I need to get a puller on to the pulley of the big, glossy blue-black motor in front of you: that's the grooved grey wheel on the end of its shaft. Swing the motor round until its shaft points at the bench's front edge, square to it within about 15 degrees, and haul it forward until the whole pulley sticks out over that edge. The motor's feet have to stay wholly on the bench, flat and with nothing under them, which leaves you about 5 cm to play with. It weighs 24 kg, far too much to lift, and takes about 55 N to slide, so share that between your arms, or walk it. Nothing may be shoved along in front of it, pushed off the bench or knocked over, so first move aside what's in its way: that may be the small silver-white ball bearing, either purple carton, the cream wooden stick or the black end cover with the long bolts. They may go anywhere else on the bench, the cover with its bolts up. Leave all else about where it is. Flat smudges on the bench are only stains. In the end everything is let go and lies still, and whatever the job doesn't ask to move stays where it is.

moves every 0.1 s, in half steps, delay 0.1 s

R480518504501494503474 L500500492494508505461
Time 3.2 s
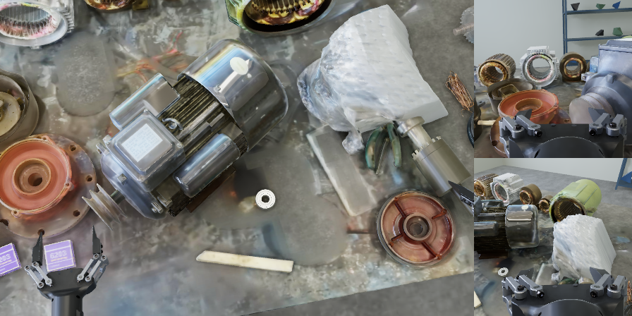C571 R588736332448556564577499564090e627708196 L422772314485525596599503514090e448750152

R462536509503486505474 L500498485487516508460
R431564514501476504481e529478541 L498492472480528517469e404460478
R411582516501470504495e541472563 L502488467474536521488e379444477
R398596512496464501500 L504488461473542525500
R398598512493464496500 L510482461477546526500
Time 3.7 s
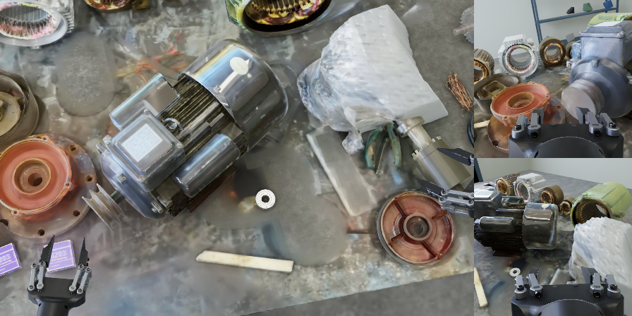C571 R573748335435553554563499577065e632705207 L424772308503540592598515490051e430742149

R393594515493462489500 L514486461478550529500
R394594511493460483500 L520488462478552529500
R400586506493458477500 L528490465480552529500
R406580504492458472500 L536488465482554530500
R415570503492460470500 L550492467483556528500e394414559
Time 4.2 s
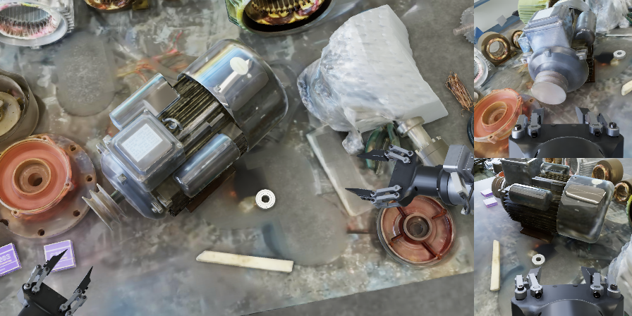C571 R546771338429565526533498594065e640695243 L431770299530561574577530444051e401722153

R424564501495462469500 L557494472483556528500e391412579
R429560499498458466500 L563498478484552524500
R431562493497456463500 L564500484487548521500
R433558494498452460500 L556506488488538517500
R435554494500450458500 L547508492491530514500
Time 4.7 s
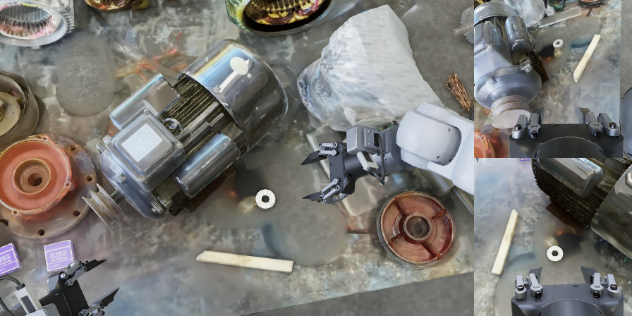C571 R527786337447585500494497600065e626676288 L446769293543577547538532413051e377699175

R449540497503458465500 L544512493492526512500
R463530497502468473500 L544516493489524513500
R484516499502484486500 L552524493489526515500
R493506502501494496500 L568524498489528513500
R502502501 L582532505487528515500
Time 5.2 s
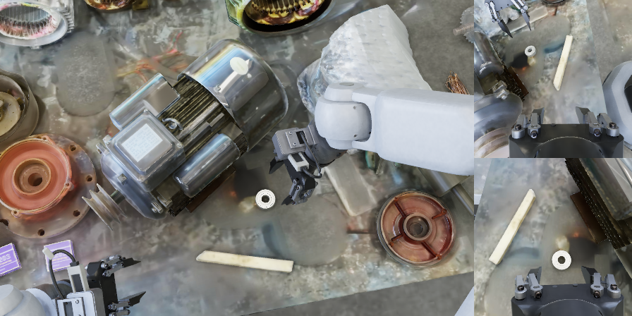C571 R517794336469595489467500594065e603669311 L459772292543585531514528405051e372663214

L592538514486526517500
L606548523489522515500
L612556529491518516500
L611564533491512516500e625518677
L607564540493506515500e639522652
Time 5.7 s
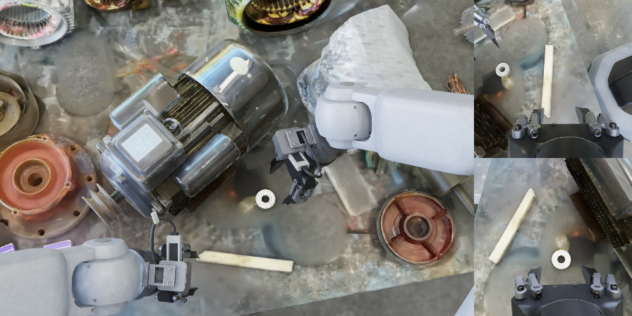C571 R517794337469595489467500594065e603669311 L481783295535592515494518402051e387657258

L578554537496502511500
L560542529500500508500
L528522517e548506534
L513506506e526490512
L496500505
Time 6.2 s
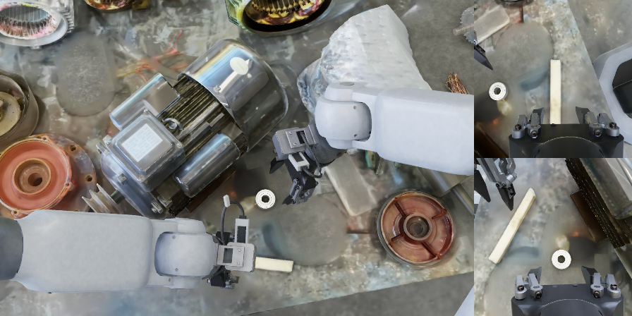C571 R517794337469595489466500594065e603669311 L499794302527596511491514401051e411662283

hold
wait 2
R496518499500498500500 L501516504
R490534499500494500500 L503532509499502502500
R484552499500492500500 L509554511e533528527
R479562502500492500500 L513564512e539540531
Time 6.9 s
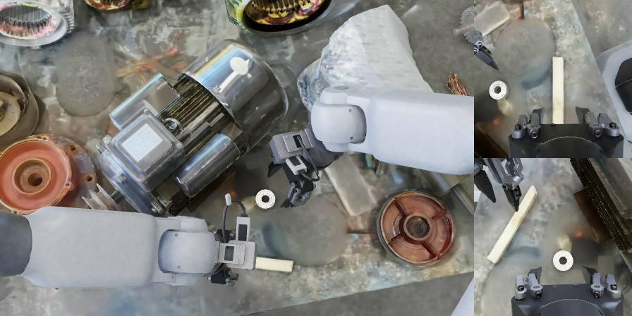C571 R516799336470595488464500593065e600671313 L500798304527596511490514402051e414664285

R484554499 L508558507499502502500
R487540500 L507544504
R491526501 L507530504
R492522500 L506526502
R493512502 L504516499
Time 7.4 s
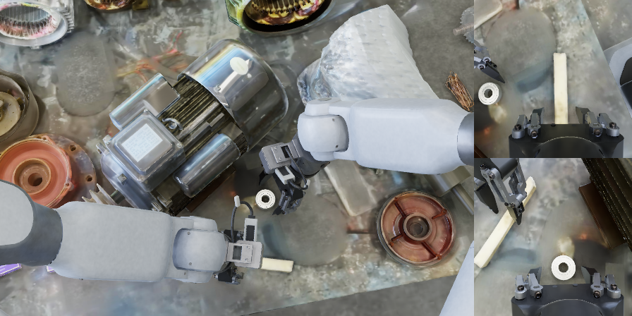C571 R513809335471595487461501592065e594677317 L502809306526596511489514402051e420670289

R495504503 L503506499
R496498505
R499498504
R499498504
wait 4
R499500502500500500460 L501502498500500500460
R499500502500500500460 L501500498500500500460
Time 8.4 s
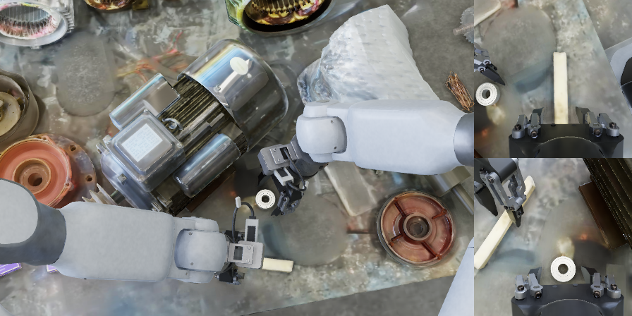C571 R512811335470595487461500592060e594678318 L502811306526596511489514402046e420672290

R500500500500500500468 L500500500500500500467
R498500499500500500485 L500500500500500500485
R498500499500500500485 L500500500500500500487
R498500499500500500485 L500500500500500500487
L500500500500500500487
R501476498 L498476499
R501454498 L497452497
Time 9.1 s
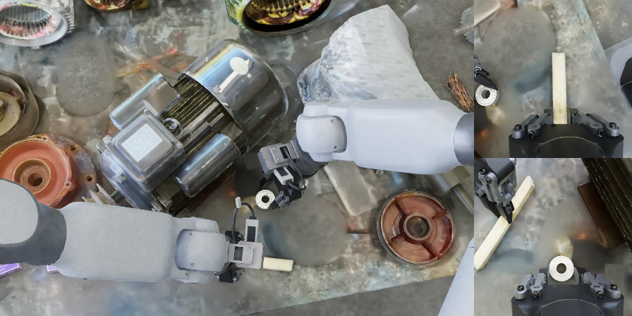C571 R512810335471595487461500592039e595677317 L502810305526596510489514402021e420671289

R530446505499524502490 L467438479503510505490
R560454508497548503490 L438440457505520510490
R577482509497558501490 L410456445507528513490
R572500510501560498490 L400470439507530513490
R546530502501538498490 L387482446505530512490
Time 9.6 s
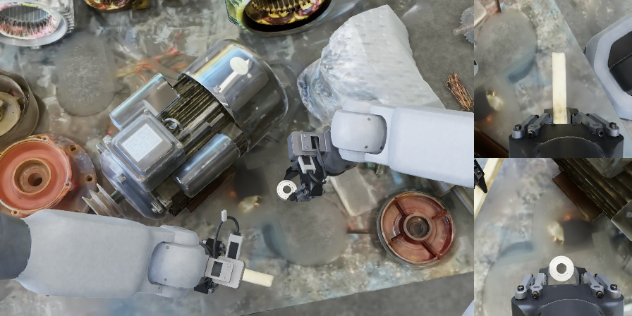C571 R524802339467595498494501600039e609675307 L489798298522597511473517405021e414656282

R518550495500516500490 L385488452505532510490
R504544495e482506517 L380498469502534507490e453458441
R504528499e480494517 L378506474498534506490e453470443
R504512501 L383514499496534501490
R504504501 L390518512492534498490
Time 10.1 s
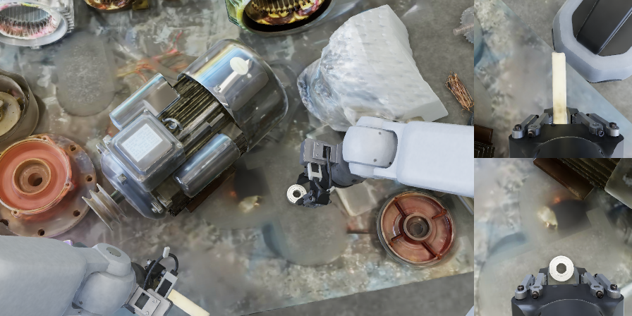C571 R528810338468595502507500600039e611678306 L462797288520598506442517420021e405645270

L399526529489532495490
L410530535486532491490
L438546531491520495490
Re489484507 L464558522496508499490
Re487482508 L491546501e490548518
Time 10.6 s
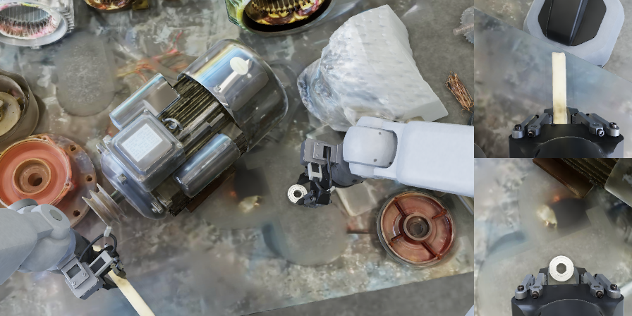C571 R528810338468595502507500600039e611678306 L443805293525596491424514436021e401649269

L497530501e489532507
L503512503
L501504503
hold
hold
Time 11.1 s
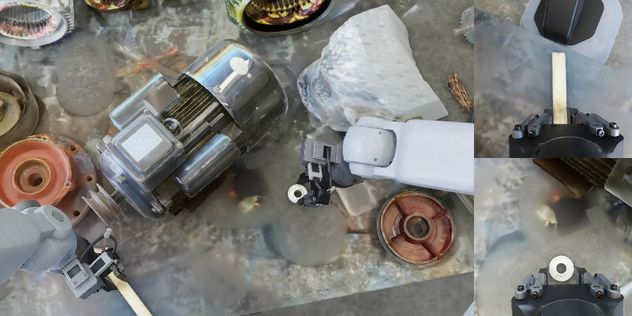C571 R529810338468595502507500600039e610676307 L442810293526596490424513437021e400655272

hold
hold
R500500500500500500515 L501500503500498500514
R500500500500500500515 L501500503500498500514
R500500500500500500513 L500500500500500500512
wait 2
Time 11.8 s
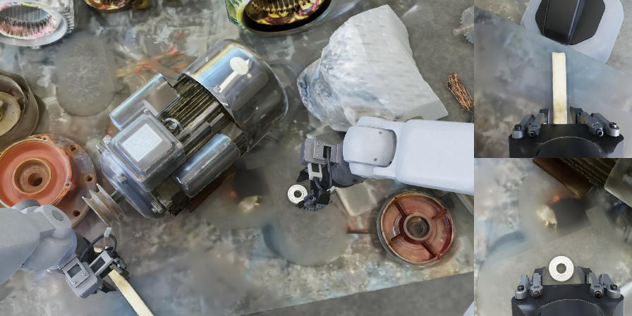C571 R529810338468595502507500600052e609676307 L442810293526596490424514436033e400655271

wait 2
R509480499 L493478502
R515458498 L488454505
R515436507502518507500 L463422503506498495500
R510428514505536516500 L443404495509496492500
R500438521504552522500 L424398510513490493500
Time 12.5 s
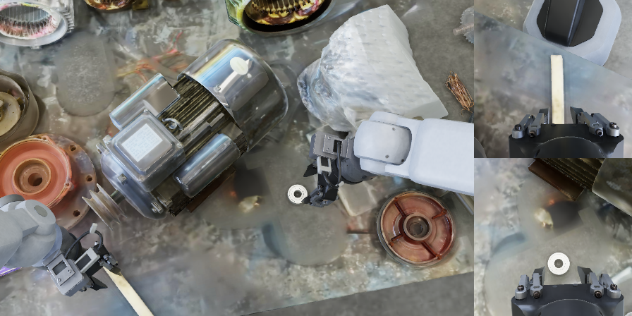C571 R531801340465594506516500599053e616673301 L438800293528596491424517437034e397647264

R488450526502560526500e551516438 L422400528514486494500e453452383
R487456529500560521500e532510458 L433406561513486498500e474464416
R490460526497556516500 L447412588512486502500
R489458528499550510500 L470420614515490505500
R490458524498546506500 L485430623515492507500
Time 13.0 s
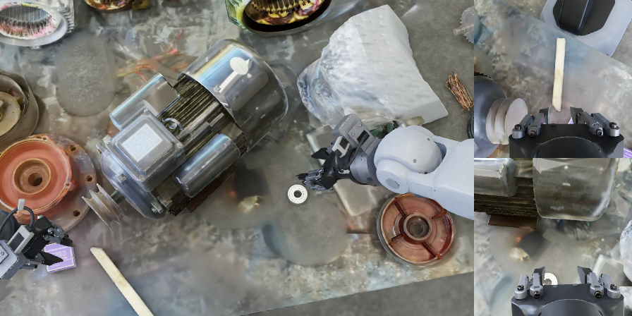C571 R530790347458587526560505580053e627676288 L423779303532595502432524431034e390636244

R492458520498544499500 L505444623513496506500
R493458523501542496500e480476523 L516452624513498504500e516508536
R490452524502538492500e470468535 L521470595510500501500e502518528
R497454522504536489500 L519478573509500499500
R496456520505530489500 L510492535
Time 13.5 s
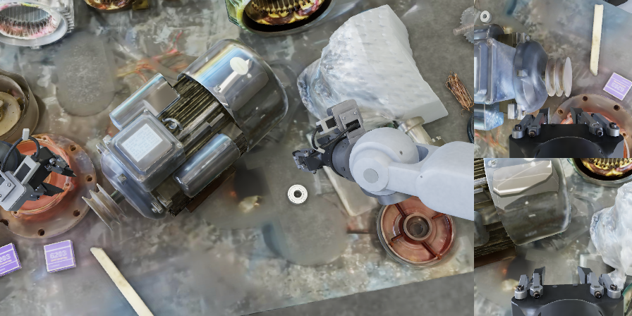C571 R530779354476588541589503545053e623673292 L425765332528595515433530432034e396635251

R497460516505524489500 L505496512
R497476510504512493500
R494490505 Le491506495
Le491506495
hold
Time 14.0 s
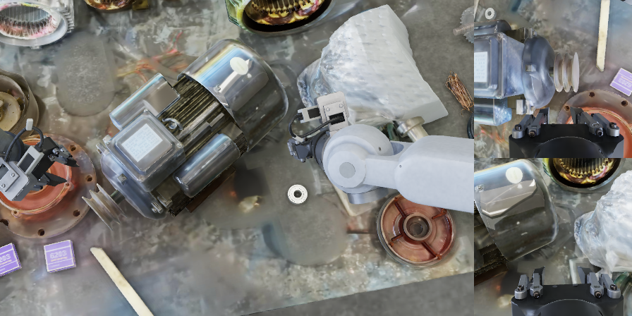C571 R530773357488588546595496532053e618669298 L426764335528595516433531432034e396636253

hold
hold
hold
R491512510497502501460 L502522501497500503478
R482526517497506501460 L504544501494500505478
R479536527498510499460 L509572499490500505484
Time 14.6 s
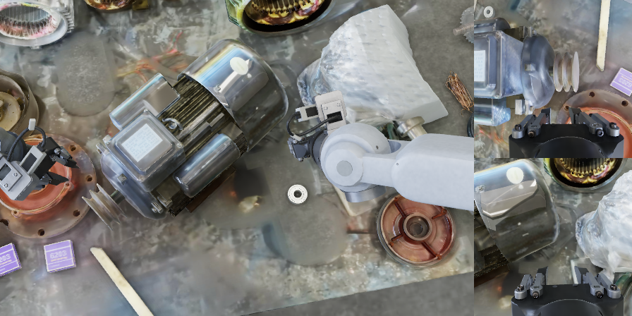C571 R528774358488588546595497531034e616669300 L426767336527595515433529432023e396638255

R477542526498512499476 L508588500487500507500
R479538527498510499490 L509578499488502505500e505552550
R484536524498508499500 L506558500491500503500e498546533
R487526521497508501500 L505538506
R489522515497506501500 L505530504496500501500
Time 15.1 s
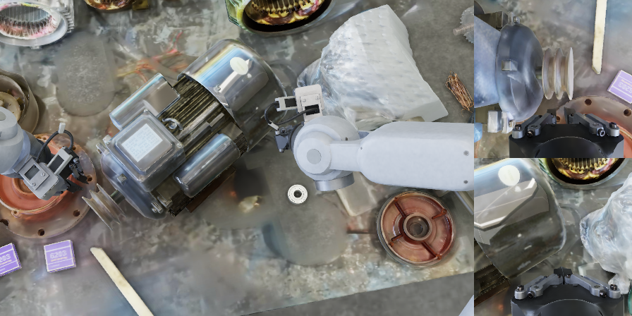C571 R523783364492589545597497523000e606670309 L427784335523597506432520430013e398647265

R495512511 L501514503
R499506504 L501504503
hold
hold
hold
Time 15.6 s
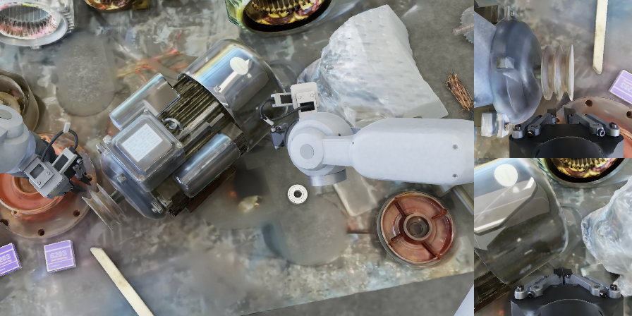C571 R522785365492589545598498522000e603671311 L427787335522597505432519429013e399650268

R494500506 L510498495
R488500513 L517498486
R485496514 L519500481500502500500
R484494512501500503500 L519500481499504497500
R481492515504490501500 L522502469495498496500
R479494521504480499500 L531504453492490493500
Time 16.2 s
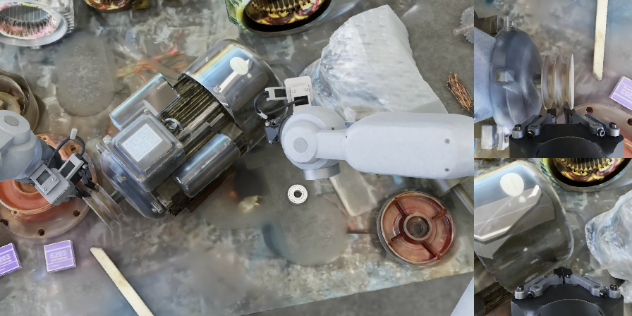C571 R518784368491589545597498523000e601671313 L430787333522597505432519429013e399649267

R481494526504474495500 L545504437490486491500e480498477
R477488535506470495500 L556506423488488490500e477498474
R474486536508470496500 L561508420488488490500
R473488531508470496500 L561506427490486491500
R472488529506470495500 L559504431490486491500
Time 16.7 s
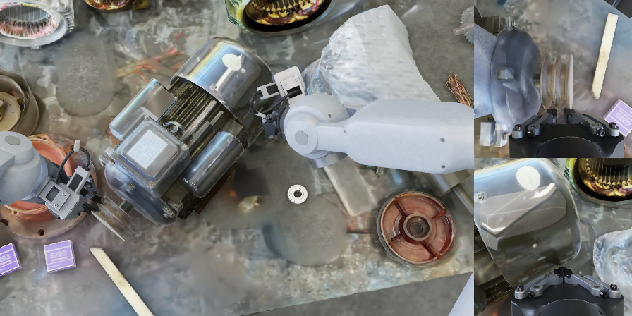C571 R516785373486588544589492545000e599670313 L435787325523597507444519419012e395647262

R471490526505470497500 L559502433491486489500
R469490526505470497500 L560502435493486489500
R467490525506468495500 L560502437492486491500
R466490523506468495500 L561500439492486491500
R464488522505470497500e463468510 L563500440493486489500
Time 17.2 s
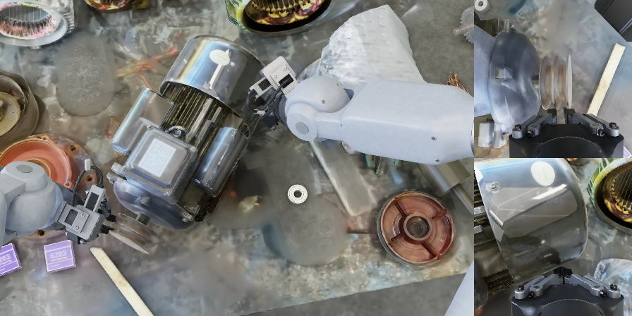C571 R513785378481588543575485565000e596668315 L442787317525596509458519411012e393645258

R462490520507470498500e459464510 L564500444495486490500
R460488519507468498500 L565498445495486490500
R459490517507468498500 L567496448495486490500
R458490514507468498500 L568496450495486490500
R457490512507468498500e457476510 L569496454495486488500
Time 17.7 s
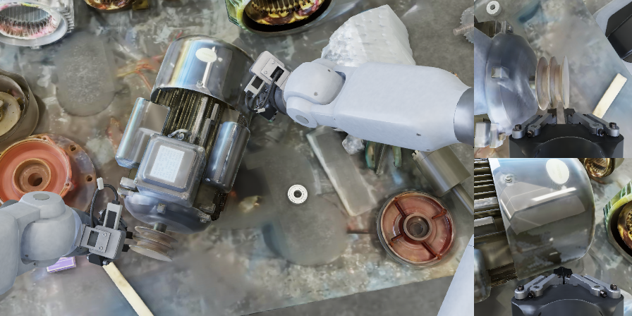C571 R509785383475588541555478581000e589663317 L450787310527596512474520405012e391645255

R455490511504468499500e455474509 L570496457495486488500
R453492508504466499500 L569496459495486490500
R451492508506466500500 L571494461497486491500
R451492503506468500500 L572494464497486489500e488526505
R449494501506468500500 L571494466497486489500e489528507
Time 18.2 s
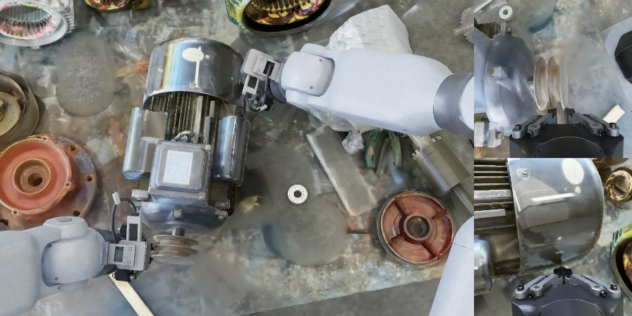C571 R504785387469587538530471591000e581659319 L460787304527595517492520402012e390647256

R448494498506466500500 L572492470499486489500
R447496496504466499500 L572492472499488489500
R447498494504466499500 L572492477499488489500
R446498492504466499500 L572492478499486489500
R447500488504468501500 L569490482501488490500e528500536
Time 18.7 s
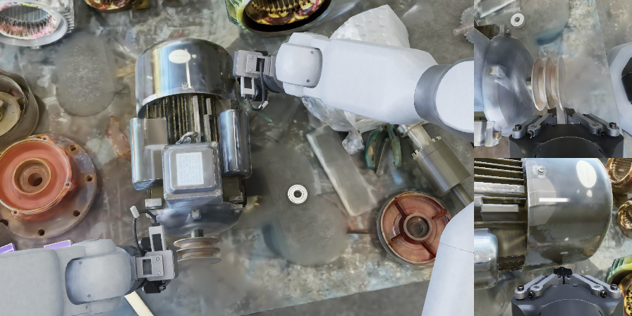C571 R497785391464587535502464593000e574659321 L472787301528593523512520403012e389654259

R448500484504470501500 L566490485501490490500e538488539
R469500490502482501500 L538494487502496494500
R492502498500494500500 L511498493500500500500
R506502500500500500500 L494500494e520472504
R519502506 L483500495e521464500
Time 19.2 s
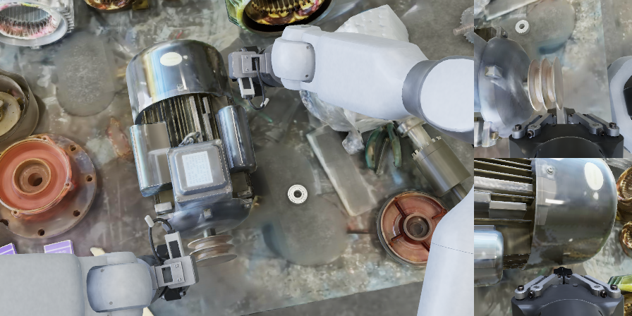C571 R494785392461586533489460591000e570659322 L478787299528593525520520404012e394653264

R518500503e517506499 L482500497
R513500504 L489502496
hold
hold
hold
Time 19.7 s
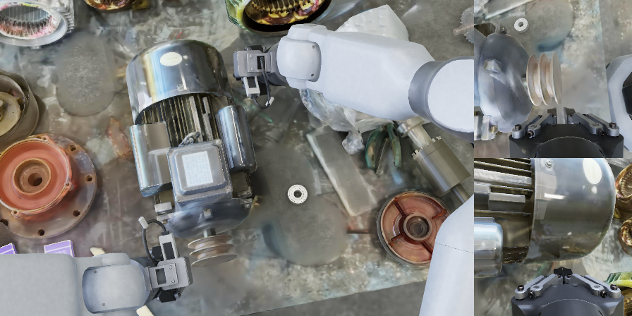C571 R496785393461586533489460591000e573659321 L476787299528593525519520404012e396649263

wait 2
R514482502 L486478498499498502488
R525462506 L474458496499498502488
R541422504498500499500 L466426481497500501494
R549400492492500498500 L461406465492502500500e488412390
R531390461479496500500 L480400462485504495500e502412394
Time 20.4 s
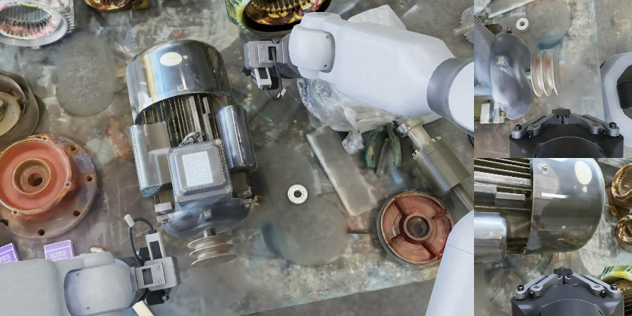C571 R502776392461587530488463592000e577654318 L471777295528594522519517403000e393641254

R509394432466492502500e532454464 L496404467479504493500
R481406414463490503500e516468476 L493410515482502492500
R462414415463492505500 L482412564484500491500
R443434409465490506500 L472426609490496491500
R435448415467490506500 L470438631494494492500
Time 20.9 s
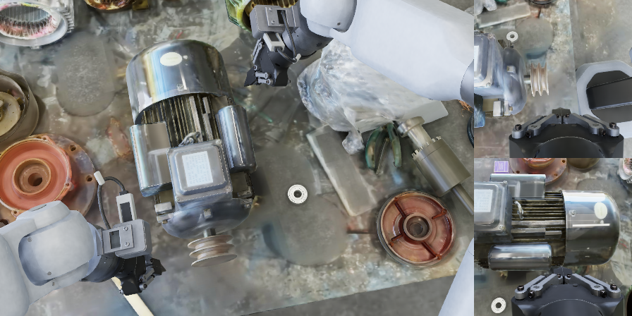C571 R500753371459591498481494598000e581644312 L468755295535594503516497401000e395628239

R444468432473492506500 L472456638496494492500
R456482453482496505500 L474466643498494493500
R479494479491498501500 L480478643498494493500
R492498493 L486484644499496491500
Re508506502 L494496641500496492500
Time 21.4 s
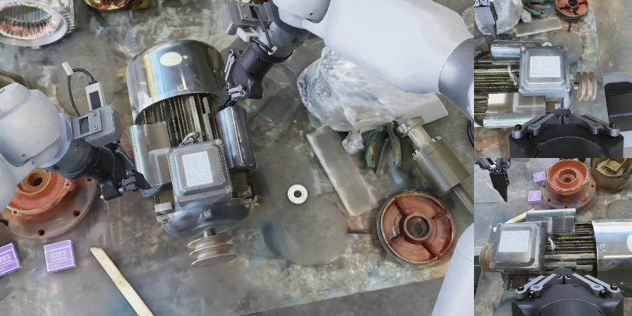C571 R489747357456588479476511596000e576644313 L463745327541591500519492402000e401631253

Re508506500 L499506636500496492500
L509512605500498492500e519562573
L510514581502500492500e512556554
L508508540
L503502516
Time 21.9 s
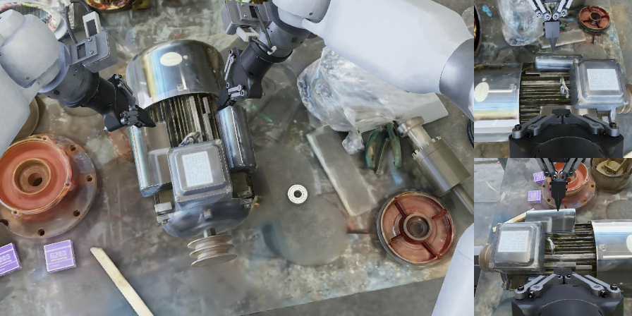C571 R489747357456588479476511596000e577644313 L463747351546589501519491402000e407642270

hold
hold
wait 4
R494516492498500499500 L512516495496500499500
R491532482494500498500 L522532490492502498500
R482556469488498498500 L534556479487504496500
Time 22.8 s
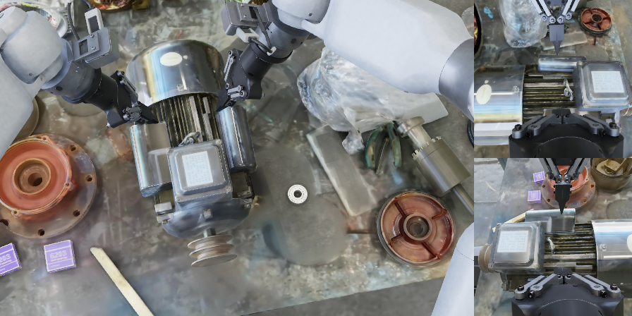C571 R489748357456588479476511597000e577645314 L464748353547588501519490402000e408644272

R477566461486498498500 L539566477485504495500
R477560466489498496500 L536560480486504498500
R481546475490498497500 L530548484490504499500
R490526478 L520526483e488526505
R500512475 L512512476e477518493
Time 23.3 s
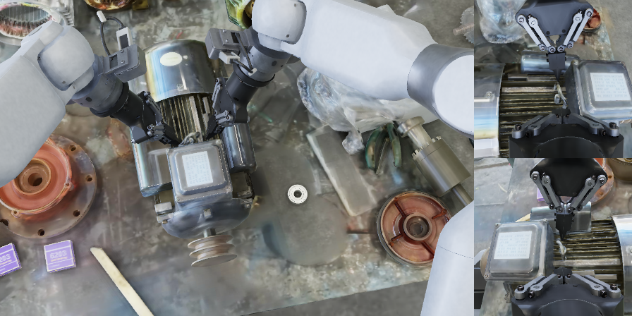C571 R484762349459586470475521594000e571652319 L473762347549586489515479403000e412652279

R501504471496498501500 L512502474497500497500
R501502471494496500500e510506501 L511502472494502498500
R502502461492496500500 L513504466492504498500
R503504451490494499500 L516504457490506497500
R504504453490494499500 L516504457490506497500
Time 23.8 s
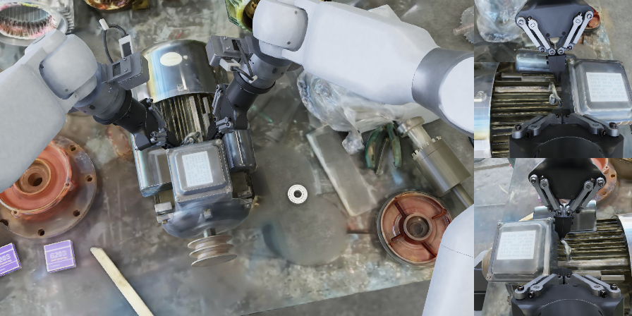C571 R484763347458586470476521595000e573653319 L474763346550586490516479403000e409654278

R504504453490494497500 L515504459490506497500
R503506457490494497500 L516506461490506497500
R502506459490494499500 L516506463490506497500
R502506459490494499500 L516506463490506497500
R502506459490494499500 L516506463490506497500
R502506459490494497500 L516506463490504497500
R502506459490494497500 L516506463490504497500
R503506451488494498500 L518506457489506496500
R503506444488492498500 L520508450489506496500
R505506439488492498500 L522508444489506496500
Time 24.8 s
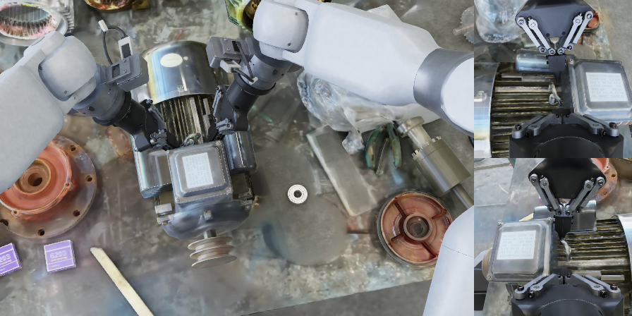C571 R484763347458586470476521595000e573652318 L474762345550586490516479403000e408654277

R506508433488492498500 L524508438489506496500
R506508433488494498500 L524510438488508498500
R506508435489494496500 L523508440488508498500
R505508437489494496500 L520508443489506496500e487508494
R506508439490494499500 L520508443489506496500e485508493
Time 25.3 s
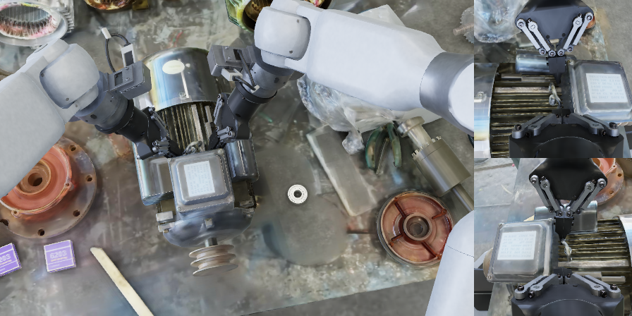C571 R485763342458585469475522594000e575652318 L475762341550586489515478404000e407653276

R506508439490494499500 L520508443489506496500
R508506440490494497500 L520508443490506499500
R506508439489492496500 L520508443490506499500
R507508437488492498500 L518506443489506496500
R508508440488494498500 L518506443489506496500
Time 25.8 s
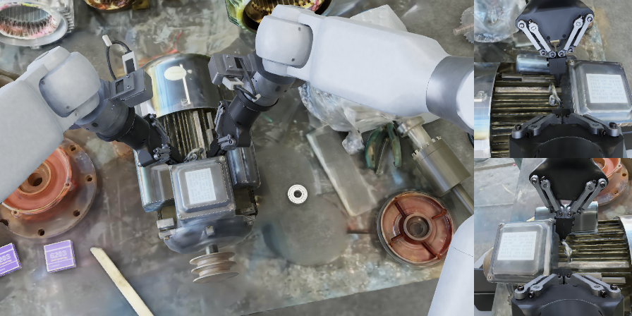C571 R485763339458585469475522594000e577651317 L476762338550586489515478404000e404653274

R509506438490494497500 L518504443490506497500
R509506438490494497500 L519508441490506499500
R509508438490494497500 L520510441488506498500
R509508438489494496500 L520508441488506498500
R509508438488494498500 L518506443489506496500
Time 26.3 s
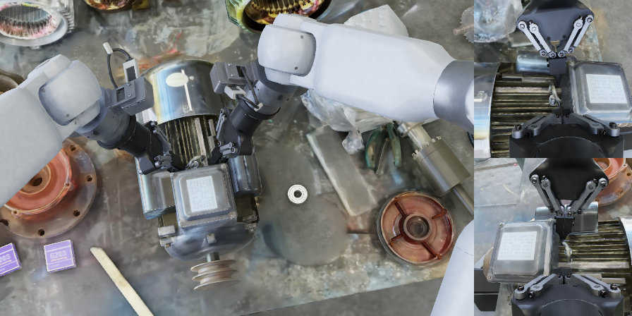C571 R486763336458586469475522594000e579650316 L477762335550586489515478404000e403652272

R509508438488494498500 L519506441489506496500
R509508438489494496500 L519508441490506497500
R509508438490494497500 L519508441490506499500
R509506438490494497500 L517508440488506498500
R510506436489494496500 L519508439488506498500
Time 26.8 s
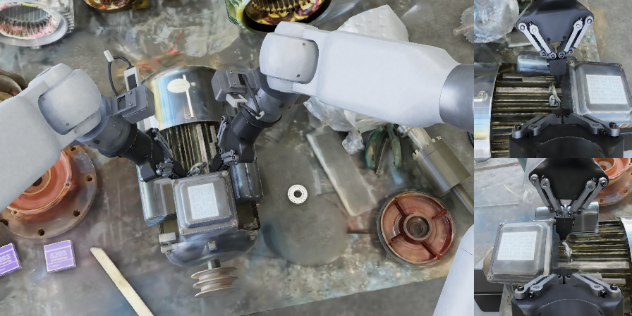C571 R487763333458585469475522594000e580649315 L477762332550586489515479403000e402651271

R510508436488492498500e510508501 L519506439489506496500
R509508438488494498500e513508500 L517506440489506496500
R509508438489494496500 L517506440488506498500
R507508437490494497500 L517508440490506499500
R509506438490494499500 L517508438490506499500
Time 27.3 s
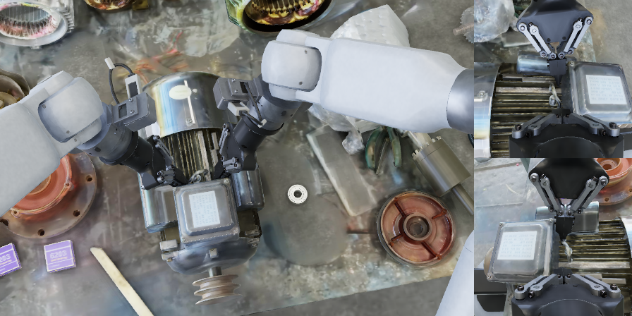C571 R487763329458585469475522594000e583650314 L478762328550586489515479404000e400650269

R510506436488494498500 L517508438488506498500
R510506436489494496500 L518508436486506498500
R510506436490494497500 L517506438489506496500
R510506436490494499500 L517506438489506496500
R510506436488492498500 L519508439488506498500
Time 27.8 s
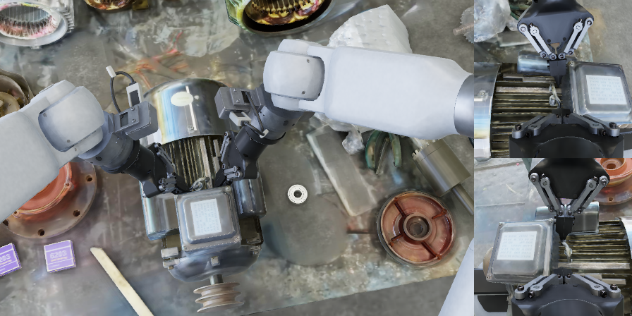C571 R488763326458585469475522594000e585649313 L479762325550586489515479404000e399649267

R510506436489492496500 L517508438488506498500
R510506436489494496500 L517506438488506498500
R510506436489494496500 L518506436489506496500
R510506434488494498500 L518506436489506496500
R510506436490494499500 L517506438488506498500
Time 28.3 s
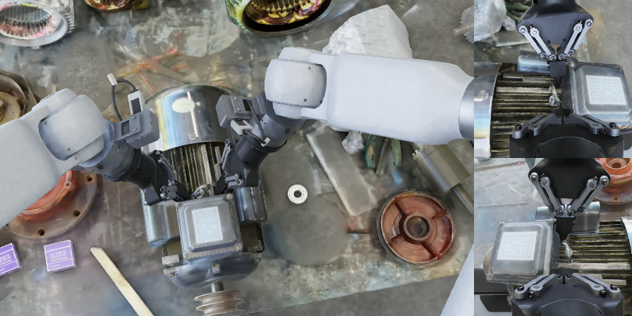C571 R489763322458585469475522594000e586649313 L479761322550586489515478404000e398648266

R511506437490494497500 L517508438488506498500
R511506437489494496500 L517508438488506498500
R512506435489494496500 L515506438488506498500
R510506434488494498500 L515504438488506498500
R510506434488494498500 L516506436489504496500
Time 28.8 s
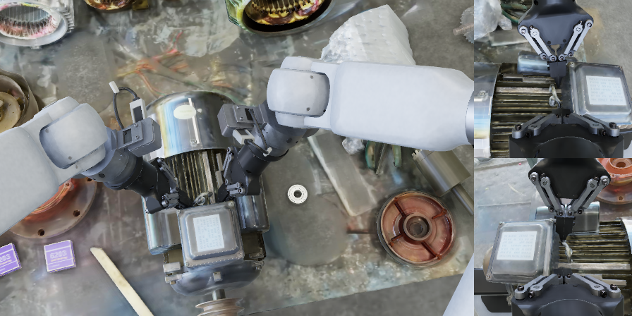C571 R489763319458585469475522594000e587648312 L480761319550586489515478404000e397648265

R512504435489494496500 L518508436490504497500
R512504435489494496500e495490496 L518508436488506498500
R512504435489492496500 L516508436488506498500
R512506435490492497500 L516506436488506498500
R510506434490494497500 L516504436488506498500
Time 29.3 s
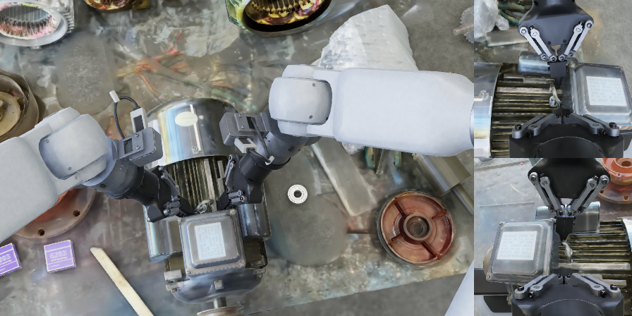C571 R490763316458585469475522594000e588647311 L481761315550586490516479404000e396647263

R512504435488494498500 L516506436488506498500
R512502435488494498500 L516506436488506498500
R512502435489494496500 L516506436488506498500
R512504435489494496500 L516506436488506498500
R512506435488494498500 L516506436489506496500e505490497
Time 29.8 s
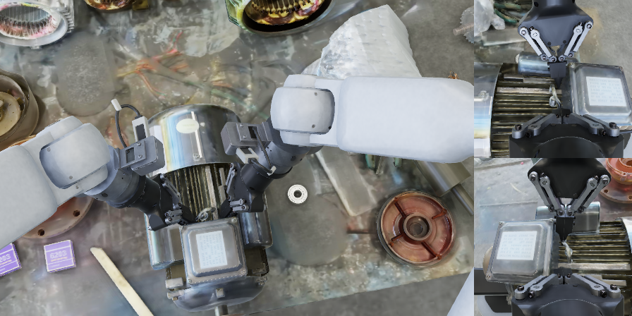C571 R490763313458585469475522594000e589647310 L482761312550586489516479404000e395646261

R511504437488494498500 L513504437489506496500e507488498
R512504441489494496500e492490498 L513508439488506498500
R512504441490494497500e490488497 L514510442487506500500
R512504443490494497500 L514508442488506498500
R512504441489494496500 L514508442488506498500
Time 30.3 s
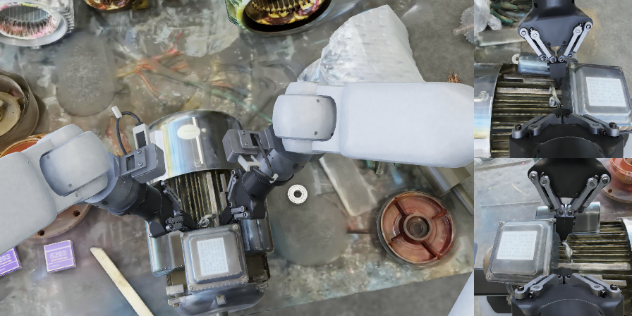C571 R491763310458585469475522594000e590646309 L482761310550586489516479404000e395645260

R513504437489494496500 L515506440488506498500
R511504437489494496500 L513506437488506498500
R513504437488494498500 L513504437486506498500
R513504437488494498500 L513504439486506498500
R513504439489494496500 L513504439488506498500
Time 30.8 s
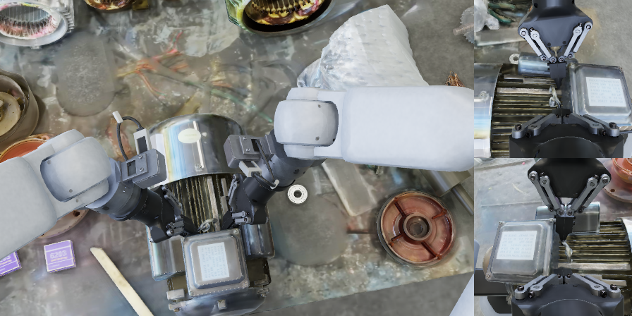C571 R491763308458585469475522594000e590645308 L483761307550586489516479404000e395644259

R513504439489492496500 L512504441488504498500
R513504439489492496500 L513506439488504498500
R513504439489494496500 L515506440488506498500
R512504443489494496500 L514506443488506498500e508492502
R510504447489494496500 L512506447488506498500e509494505
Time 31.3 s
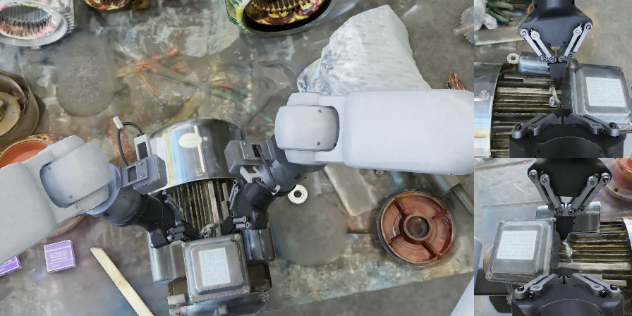C571 R492764306459585469475522594000e591645308 L483761305550586489516479404000e394644258

R510504449490494499500 L512508449488506498500
R510502449490494499500 L514506450488506498500
R510502449489494496500e492492500 L512506449488506498500
R512504449489494496500e489492501 L511504451488506498500
R510504449489494496500 L509502450488506498500
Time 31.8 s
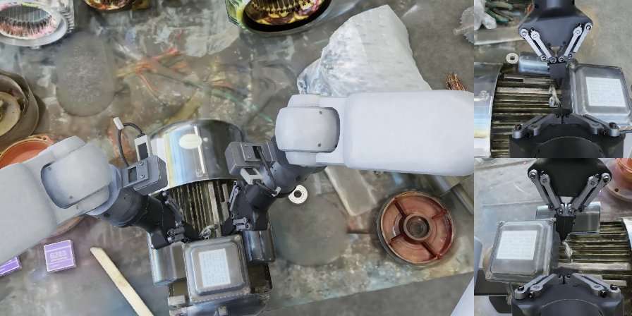C571 R492764305458585469475522594000e591645308 L483761305550586489516478404000e395643258

R510504449489494496500 L509502450488506498500
R510502449489494496500 L511504451489506496500
R511502451488494498500 L513508452489506496500
R511502451488494498500 L513508452488506498500
R511502451489494496500 L513508452488506498500
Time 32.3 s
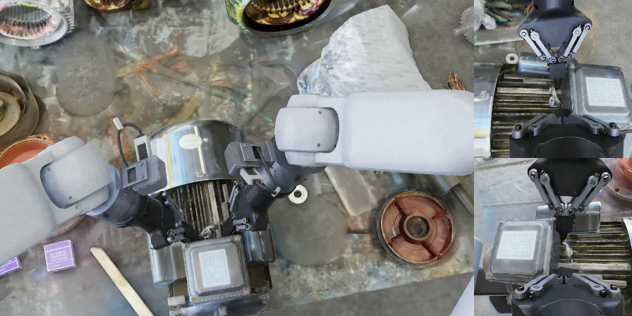C571 R492764305458585469475522594000e590644308 L483761305550586489516478404000e395643258

R512504449489494496500 L511506451488506498500
R510504449489494496500 L511504451488504498500
R510504449489494496500 L511504451488504498500
R508498473494500498500 L502506473494506500500
R508494496501504498500 L493506496499508502500
R521460521510506501500 L468476515510506503500
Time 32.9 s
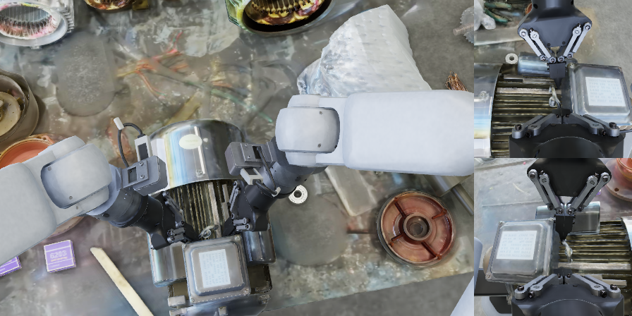C571 R492764305458585469475522594000e590644308 L483761305550586489515479404000e395643258

R530428545518508503500 L446444538519500506500
R539406556524510505500 L438410545524496505500
R544400547522508503500 L439398533524494505500
R537418530518504503500e546468426 L452418520518494503500
R526440525514502502500 L465440512514496502500
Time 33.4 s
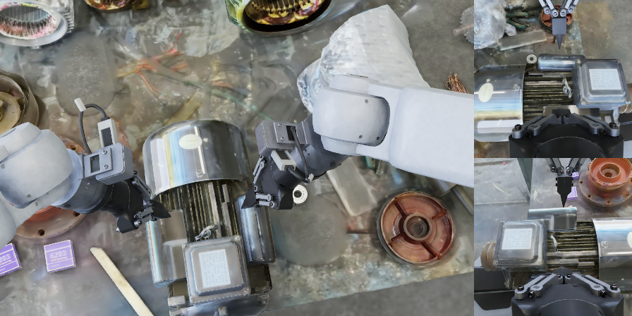C571 R501745315455588485482507598000e605638292 L471744312547588502515494401000e391636244

R517472512506502500500 L480472504506498502500
R505490504 L491490501
hold
hold
R502500501500500500540 L498502499499500502540
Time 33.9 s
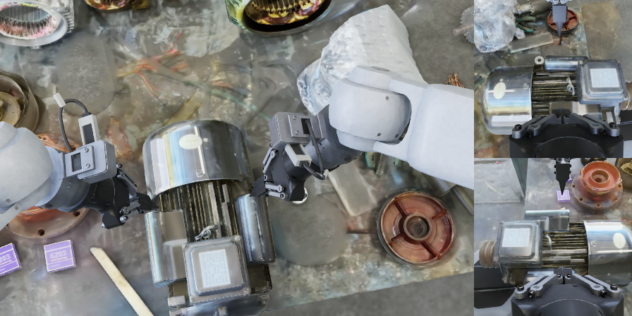C571 R503739317454588489482503598000e608635286 L467738313546588506516498401000e389634237

R502500501500500500540 L498500499500500500540
R500500500500500500533 L500500500500500500534
R500500500500500500514 L500500500500500500515
hold
hold
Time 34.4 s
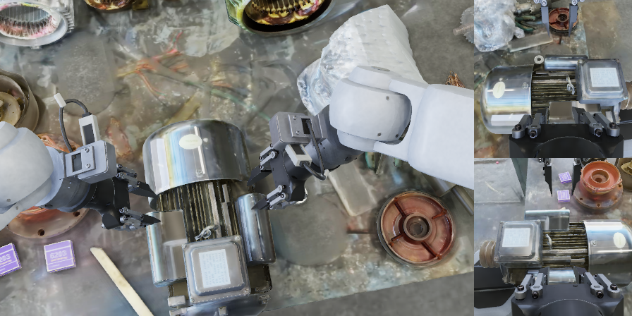C571 R503739317454588489482503598039e608635286 L467739313546589506516498401040e389634237

hold
hold
hold
hold
hold
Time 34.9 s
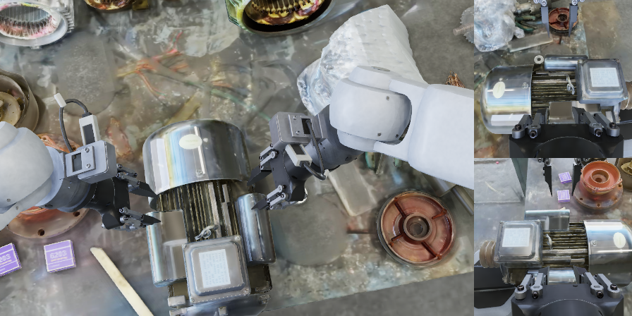C571 R503739317454588489482503598039e608635286 L467739313546589506516498401040e389634237

hold
hold
hold
hold
hold
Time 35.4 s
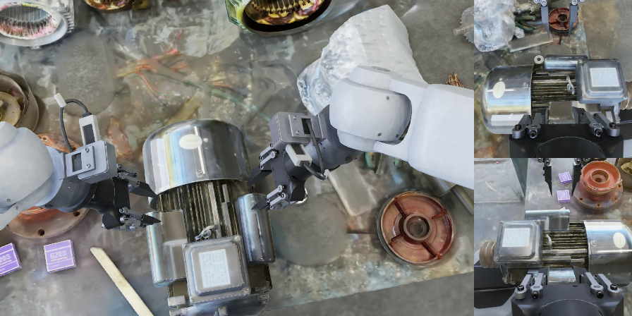C571 R503739317454588489482503598039e608635286 L467739313546589506516498401040e389634237

hold
hold
hold
hold
hold
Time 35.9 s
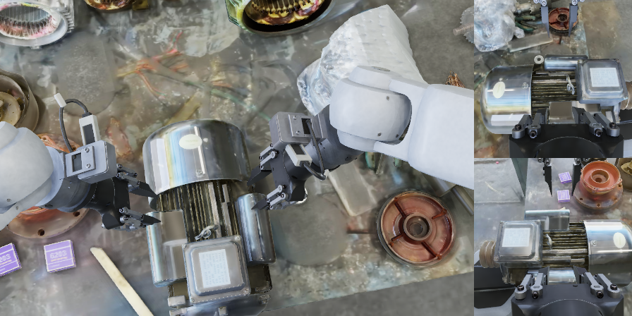C571 R503739317454588489482503598039e608635286 L467739313546589506516498401040e389634237

done
